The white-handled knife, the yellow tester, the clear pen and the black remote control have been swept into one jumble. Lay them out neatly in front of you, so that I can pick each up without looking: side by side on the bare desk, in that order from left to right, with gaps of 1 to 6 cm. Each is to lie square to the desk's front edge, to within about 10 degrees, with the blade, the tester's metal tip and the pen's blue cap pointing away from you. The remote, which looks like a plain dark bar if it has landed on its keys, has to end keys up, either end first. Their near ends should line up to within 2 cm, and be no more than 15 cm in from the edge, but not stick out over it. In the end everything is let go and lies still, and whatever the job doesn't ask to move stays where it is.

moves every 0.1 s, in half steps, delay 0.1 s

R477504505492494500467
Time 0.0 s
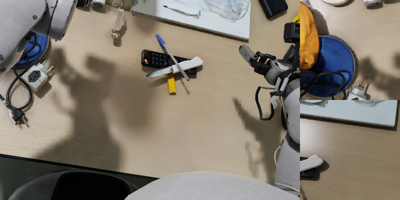C568 R623664325494557582600502506121e625660205 L506660341514581557597501476121e447634248

R451508511485486499467
R418506520479478496478
R397510524472472494495
R386506531472470492500
R386506531472470492500e503478618
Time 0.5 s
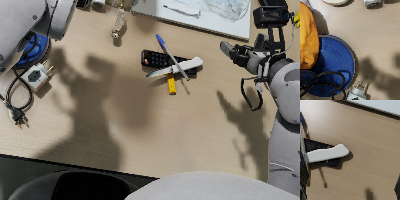C568 R603668328483575564597501524088e627658221 L506660341514581557597501476121e447634248

R388504530471470490500e599434638
R398506530473470487500
R451508527483478479500
R463502520489486486500e525438578
R480500511494492493500e515464540
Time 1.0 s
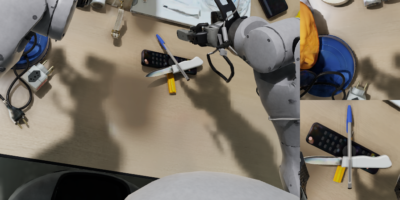C568 R579671333476588542589502545088e638646247 L506660341514581557597501476121e447634248

R500498508
R505500503
hold
hold
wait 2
R504516489486500493460
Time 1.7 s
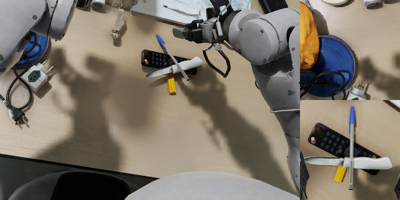C568 R579670334478588542589501546088e640639254 L506660341514581557597501476121e447634248

R509532477472500486460
R524540476464502477471
R529544475460502474490
R530546477457500472500
R528546478457502472500e464402569
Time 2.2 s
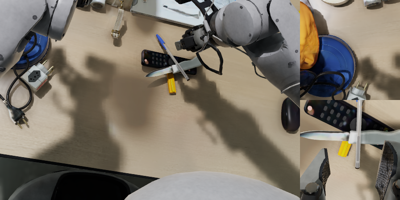C568 R582682325492599508589504545047e642622266 L506660341514581557597501476121e447634248

R521544475457500472500
R524542478459500472500
R516536480466500477500
R514528487475500481500
R505512497488500490500
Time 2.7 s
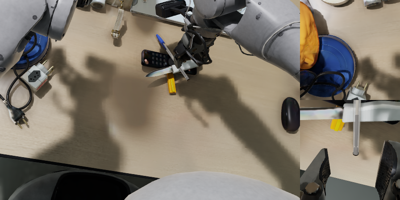C568 R586693317511596472590502543046e629607278 L506660341514581557597501476121e447634248

R503502503
hold
hold
hold
R500516492498498498481
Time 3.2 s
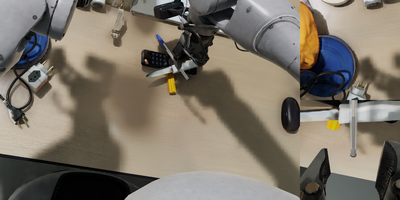C568 R587693318512595472590501543046e624606279 L506660341514581557597501476121e447634248

R503532487498498498481
R505536485498500498489
R506530489e494496501
R503520495e493486506
R506510501
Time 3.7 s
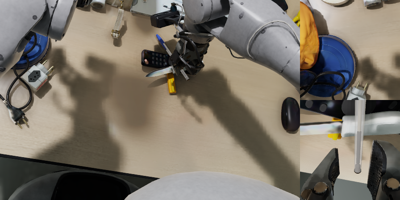C568 R588700315513594470590501543028e623607279 L506660341514581557597501476121e447634248

R502504502
R502504498
R500504498500500500472
R500502498500500500472e497488503
R500502500500500500485e497488503
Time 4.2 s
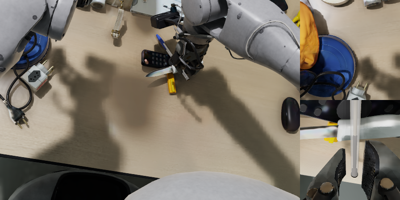C568 R587701315513595470591501542007e622606279 L506660341514581557597501476121e447634248

R504500501502498498495
R500500500500498500495
R498500498500500502495
R500482500
R502462500
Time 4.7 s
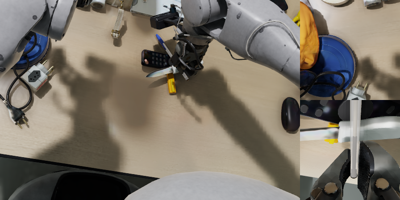C568 R588700315513595471590501544007e623604279 L506660341514581557597501476121e447634248

R503440503
R501428504e512438508
R499440504e505440505
R506454509
R503478503
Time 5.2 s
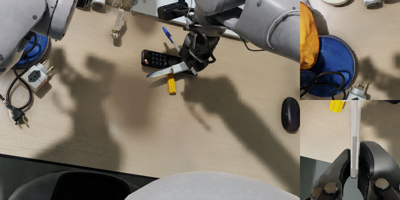C568 R587687315513595471590501543006e626595280 L506660341514581557597501476121e447634248

R502492500
hold
hold
hold
hold
hold
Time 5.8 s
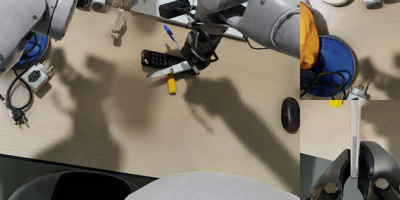C568 R588685315513595471590501544006e627593280 L506660341514581557597501476121e447634248

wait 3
R490506473504510501495
R480512445509518504495
R470518408513524505495
R463520387518532506495
R460522372518534508495
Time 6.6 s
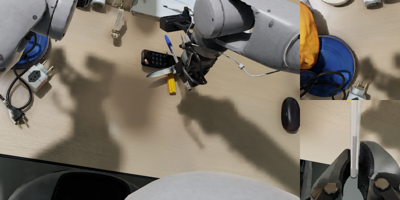C568 R582689300506598481597498524006e636591278 L506660341514581557597501476121e447634248

R460524370516534507495
R457524366516534507495e478428511
R465526368526542496495e463446518
R477544366527544490495e461496517
R488564361524544487495e450530517
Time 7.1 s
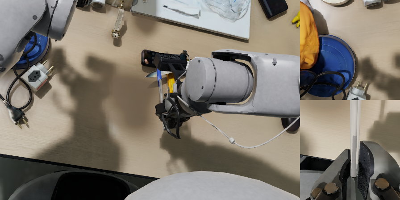C568 R570693281494599491600506504006e641591276 L506660341514581557597501476121e447634248

R506580386517534484495e447540518
R518590412511524483495e444544516
R522576442505512487495e448530513
R508546472
R498522500
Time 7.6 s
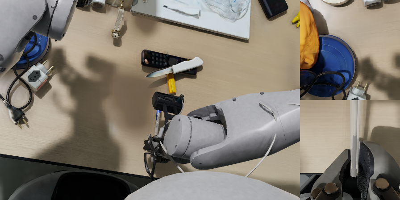C568 R570708265500600500599500487006e632596279 L506660341514581557597501476121e447634248

R498516500e469484509
R498512498e463474510
R499506504
R498502502500500500515
R498502500500500500515
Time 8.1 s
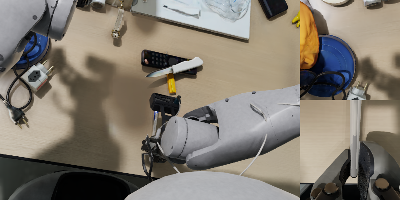C568 R570711265500600500599500487008e627594280 L506660341514581557597501476121e447634248

R498502500500500500511e490494502
hold
hold
hold
hold
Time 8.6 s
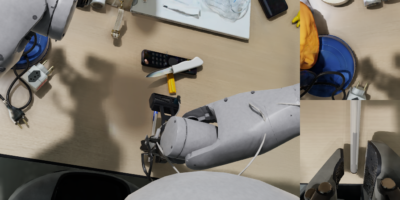C568 R570711265500600500599500487019e626592280 L506660341514581557597501476121e447634248

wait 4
R500470502
R500442502
R506440529502472502525
R516450554504446501525e483406496
R526468572508438500515e466404493
R531482579510432498500
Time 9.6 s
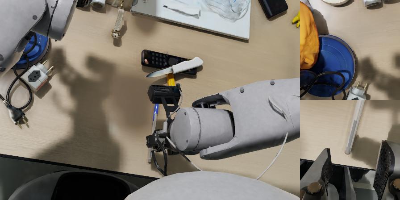C568 R571700270497600500599503512043e626580280 L506660341514581557597501476121e447634248

R533488577508430498500
R531488575508430498500
R531488577508432500500e490466490
R529488576506432501500e500478492
R528490574505434503500
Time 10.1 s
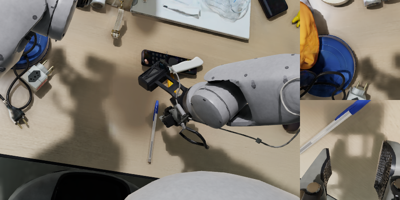C568 R578697287494600503570502571044e619566277 L506660341514581557597501476121e447634248

R528490574505434503500
R530490573504434501500
R528490574505432503500
R529490576503432503500e521514504
R528490574503434503500e528524506
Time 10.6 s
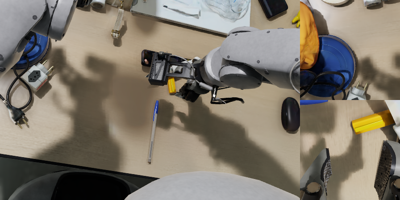C568 R586694307490600499505501600044e619565277 L506660341514581557597501476121e447634248

R521492571501438506500
R523494567499438504500
R519512549501458504500
R510530528500478502500e508546510
R503526505498490500500
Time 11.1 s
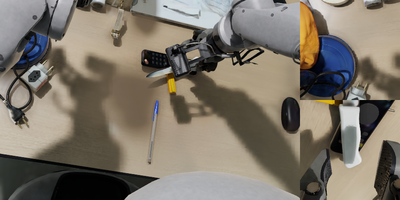C568 R591695321489599494460501592044e622571279 L506660341514581557597501476121e447634248

R498512500
hold
hold
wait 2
R497520495498502502500
R498540490
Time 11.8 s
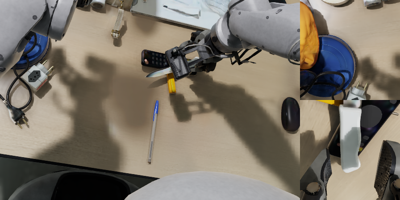C568 R591698321488599494460501592044e622575280 L506660341514581557597501476121e447634248

R497542488
R498534492
R498522498
R498516498
R500510500
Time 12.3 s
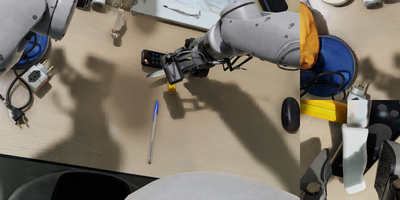C568 R590705320487599493461501592044e622580281 L506660341514581557597501476121e447634248

R500508500
R500506500500502500460
R500502500500502500460
R500500500500500500469
R500500500500500500477
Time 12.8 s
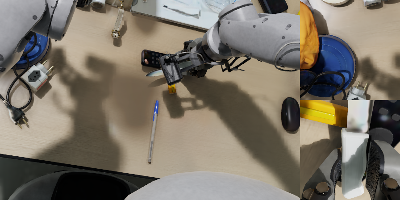C568 R590706319487599493461501592024e622581281 L506660341514581557597501476121e447634248

R500500500500500500477
R500500500500500500477
R500476500
R500452500
R501444504
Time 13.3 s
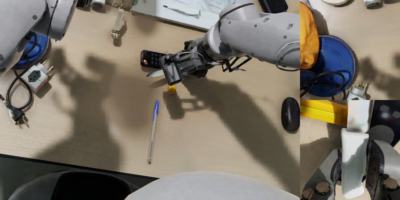C568 R590702319487599493461502592024e622579280 L506660341514581557597501476121e447634248

R499448504
R500472500
R498490500
R500498498
hold
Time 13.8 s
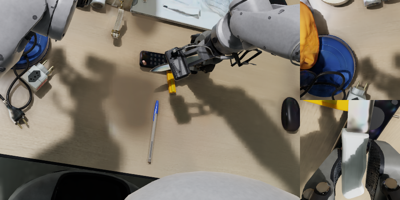C568 R590696320487599493461501592024e623573279 L506660341514581557597501476121e447634248

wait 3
R487500488502518500490
R475502477502536498490
R458504458499552496490
R446504450501564496490
R443504443499568494490e498500500
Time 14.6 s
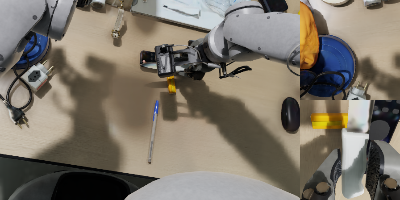C568 R584696314487599499493500600024e622571279 L506660341514581557597501476121e447634248

R443504443497568495490e503512503
R438506442496570499490
R440506439495570497490
R440506439495570497490
R438506440495568497490e500550510
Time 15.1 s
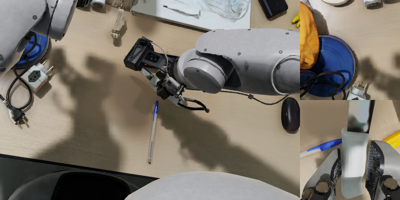C568 R568697300494600505563500577024e620576280 L506660341514581557597501476121e447634248

R438508440496568499490e506566511
R436508438494572501490
R438508440492572500490
R438508440492570502490
R438512442493570504490
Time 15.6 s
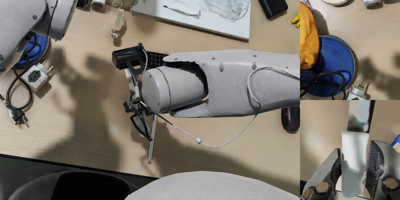C568 R553698287499600503598501521024e618590281 L506660341514581557597501476121e447634248

R443512445494568499490e447518501
R461534463498546498490e447520499
R478560476500528498490e452530496
R495556487499508496490
R502538498
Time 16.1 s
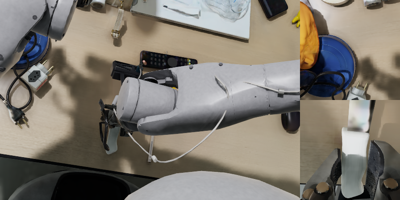C568 R545707279499600500599501487024e610596281 L506660341514581557597501476121e447634248

R498524500e471490498
R500518500e469478499
R505510503
R503506503
R500504502502498500514
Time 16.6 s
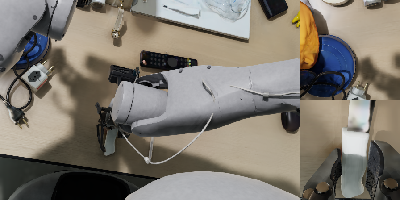C568 R545711279499600500599501487024e605595281 L506660341514581557597501476121e447634248

R500502500500500500514e487488499
R500502500500500500511e490488500
hold
hold
hold
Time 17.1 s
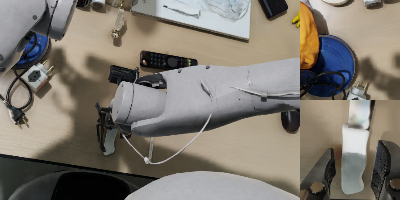C568 R545711279499600500599501488036e604594281 L506660341514581557597501476121e447634248

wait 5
R500470500
R500440502
R519438531502470502528
R539454557505442503528e512420497
R558474571504434501517e507424492
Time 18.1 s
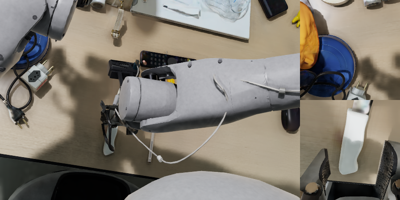C568 R547702283496600500600504509061e607585281 L506660341514581557597501476121e447634248

R564484578506430499500
R564490576506430499500
R560490577506430501500e522476497
R562492577504430501500e533492501
R559494575501432504500
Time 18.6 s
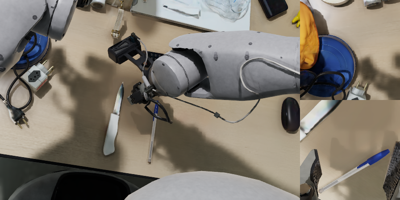C568 R562699301493600500571504570064e609574280 L506660341514581557597501476121e447634248

R559492575501432504500
R560492577502432502500
R559494575502434502500e528518504
R557494574501436504500e532530505
R537514549499458504500
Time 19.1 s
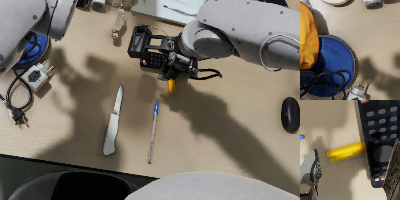C568 R575697317492600496518506598064e613575280 L506660341514581557597501476121e447634248

R523532530500478502500
R510526506498490500500
R502512500
hold
hold
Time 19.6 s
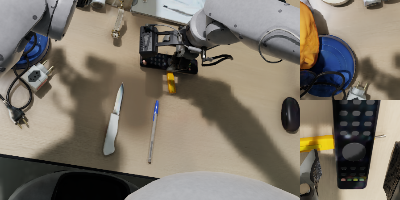C568 R580700323491599494503506600064e615581281 L506660341514581557597501476121e447634248

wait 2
R500508498501504494500
R498516498499506488500
R496530499500504490500
R496538499501502494500
R499534496
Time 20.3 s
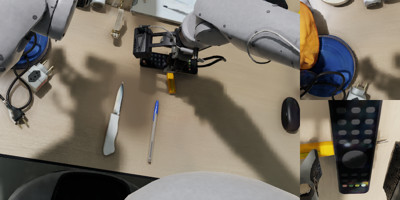C568 R579705323498600494507506600064e612585281 L506660341514581557597501476121e447634248

R500526498
R500516502e510522500
R500512502e513518501
R498508500
R502506502
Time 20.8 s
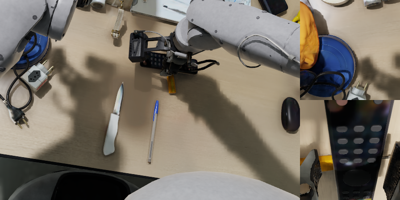C568 R579710322498600494506506600064e612590282 L506660341514581557597501476121e447634248

R502502502500500500460
R502502502502500500460
R502500502502500500460
R502500502500500500460
R502500502500500500460
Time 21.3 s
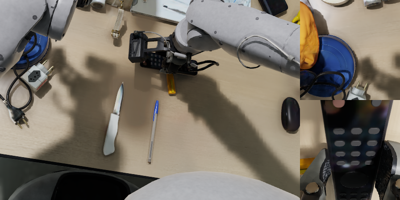C568 R579710322498600494506506600046e612590282 L506660341514581557597501476121e447634248

R502500502500500500460
R502476502
R500452500
R499444504
R499448506
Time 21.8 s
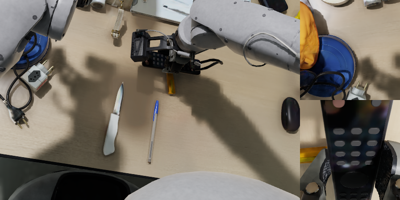C568 R579705322498600494506506600046e613586282 L506660341514581557597501476121e447634248

R501470504
R498488502e512496499
Re510504500
hold
hold
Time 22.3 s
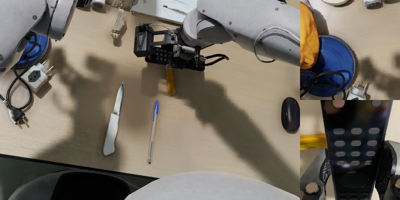C568 R579700322498600494506506600046e615582281 L506660341514581557597501476121e447634248

hold
R504500481500484500490
R508502461502468500490
R512504432502448500490
R517504417502436500490
R519504406500432500490e535472492
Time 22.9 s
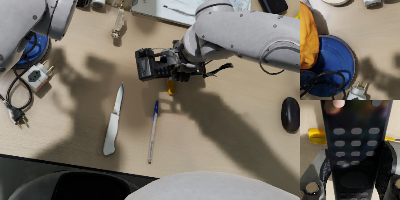C568 R580701313500600496477504597046e617578280 L506660341514581557597501476121e447634248

R519502408500430500490e537480492
R513504407500432502490
R513504407500432502490
R516504404500430500490
R517504406500430500490
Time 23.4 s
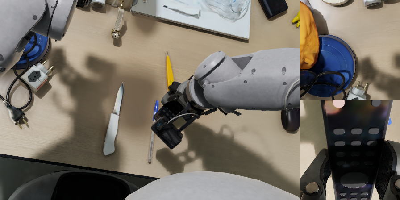C568 R585702291501600499423502563046e623572279 L506660341514581557597501476121e447634248

R517504408500432500490e512494497
R516506413500434502490e510500498
R511520436498458502490
R508534459498478500490
R502534483500488500490
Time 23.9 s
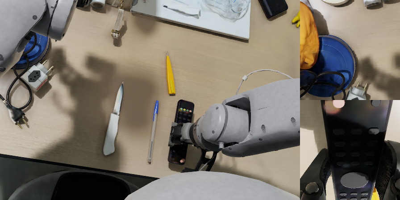C568 R588706272500600500401500515046e623572279 L506660341514581557597501476121e447634248

R501530494
R500522500
R500516500
R500510500
R498506502
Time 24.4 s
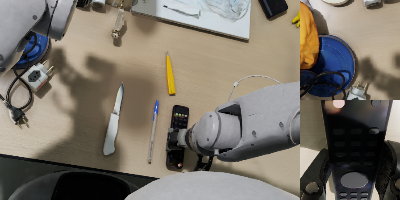C568 R589711270501600500401501513046e621577280 L506660341514581557597501476121e447634248

R498504502500500500514
R498502502500500500512
R500500500500500500510
hold
hold
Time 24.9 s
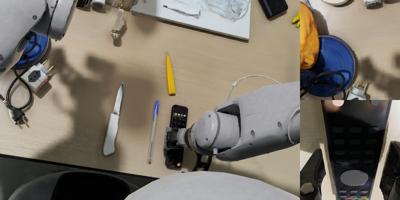C568 R589712271501600500401501513056e621576280 L506660341514581557597501476121e447634248

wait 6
R500472502
R498446502
R496442548500492500482
R493450590500484500482
R491468629504482499489
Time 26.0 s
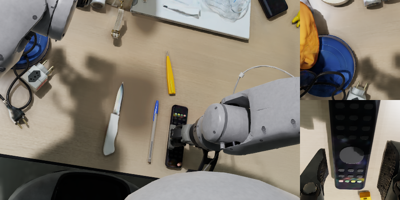C568 R588702278501600497400501507041e621570278 L506660341514581557597501476121e447634248

R490482633504480499500e490498500
R490492633504480499500e487514505
R490494625502482502500
R492512588502488502500
R498528549502494500500
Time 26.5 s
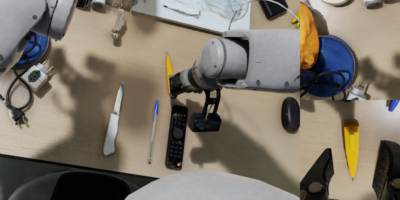C568 R586700308500600500400500490040e618569279 L506660341514581557597501476121e447634248

R497524513
R498510502
hold
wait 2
R502520498500502498500
R503538495
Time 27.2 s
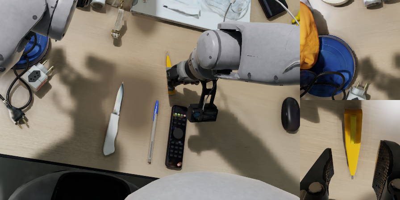C568 R585703310501600499401501489040e616573280 L506660341514581557597501476121e447634248

R503540493
R501532496
R500520500
R500514500
R500510502
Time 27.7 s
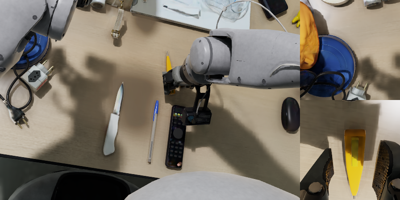C568 R586711309501600499401501490040e615579281 L506660341514581557597501476121e447634248

R500508500
R500504500500500500461
R498500500500500500461
R498500500500500500475
R500500500500500500484
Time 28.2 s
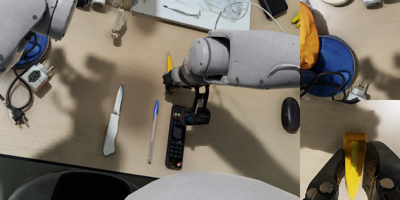C568 R586712309502600499401501490017e615580281 L506660341514581557597501476121e447634248

R500500500500500500484
R500500500500500500484
R500476500
R500452500
R499444504
R501448506
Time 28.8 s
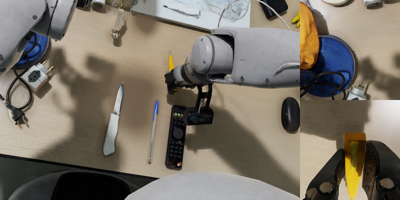C568 R586705309502600499401501489017e615576280 L506660341514581557597501476121e447634248

R500470502
R500488502e512494497
Re510502500
hold
hold
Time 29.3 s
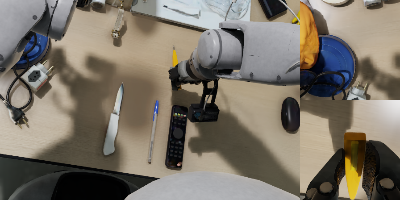C568 R586701309501600499401501490017e617572279 L506660341514581557597501476121e447634248

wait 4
R484502475500504500490
R470502447500508500490
R447504413498512502490
R436504395500514502490
R430504382498514502490
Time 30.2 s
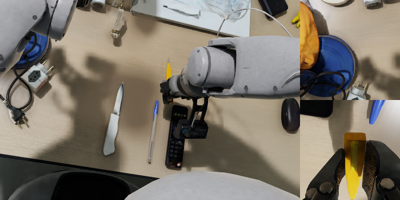C568 R577702295502600501400502499017e616573280 L506660341514581557597501476121e447634248

R429504378497514503490
R429504380498512500490e479540509
R430506382498512500490
R446520411497508503490
R465532442498504502490
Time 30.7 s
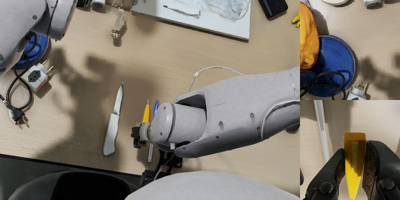C568 R561704267501600499401501511017e612581281 L506660341514581557597501476121e447634248

R486534472
R495532487
R500524500e506530501
R500516502e511526502
R500510500
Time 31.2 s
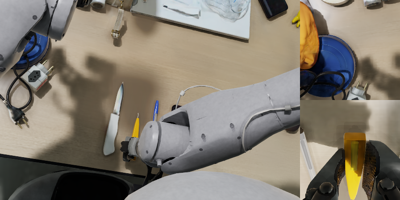C568 R559711264501600499401501513017e609588281 L506660341514581557597501476121e447634248

R498506502
R500504502500500500515
R500502502500500500515
R500502502500500498512
hold
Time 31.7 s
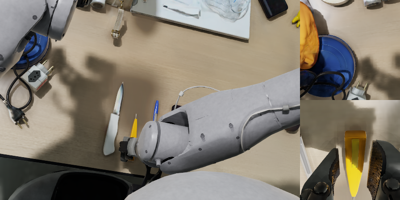C568 R559711264501600499401501513030e609590281 L506660341514581557597501476121e447634248

hold
hold
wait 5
R502470500
R502440502
R540434526
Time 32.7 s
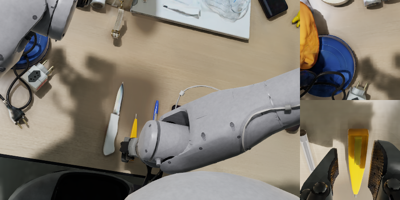C568 R559706263502600498401502513030e613586281 L506660341514581557597501476121e447634248

R580442548
R610456562
R617466567
R621472566
R620472564
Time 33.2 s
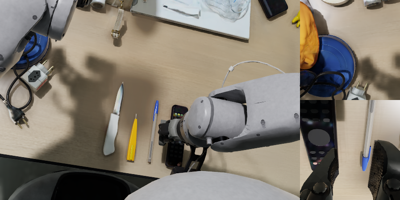C568 R584696276501600498401501511030e631571276 L506660341514581557597501476121e447634248

R618472564
R618472564
R617474567
R614474565
R589478550
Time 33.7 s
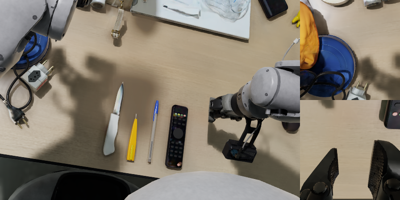C568 R613690291501600498401501512030e646561267 L506660341514581557597501476121e447634248

R563484537e529490475
R529492518e519498486
R510496508
hold
hold
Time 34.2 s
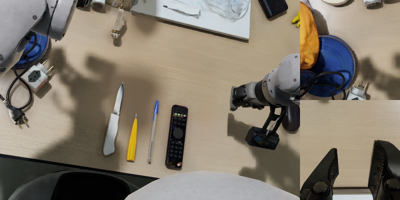C568 R621688295502600499401502513030e650559264 L506660341514581557597501476121e447634248

hold
hold
hold
hold
hold
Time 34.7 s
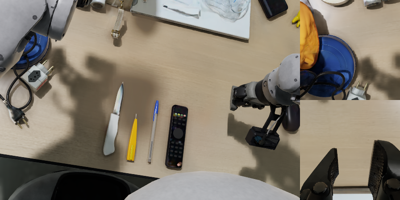C568 R621688295501600499401501513030e650559263 L506660341514581557597501476121e447634248

hold
hold
hold
hold
hold
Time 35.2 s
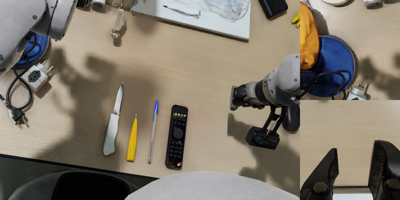C568 R621688295501600499401501513030e650559263 L506660341514581557597501476121e447634248

done
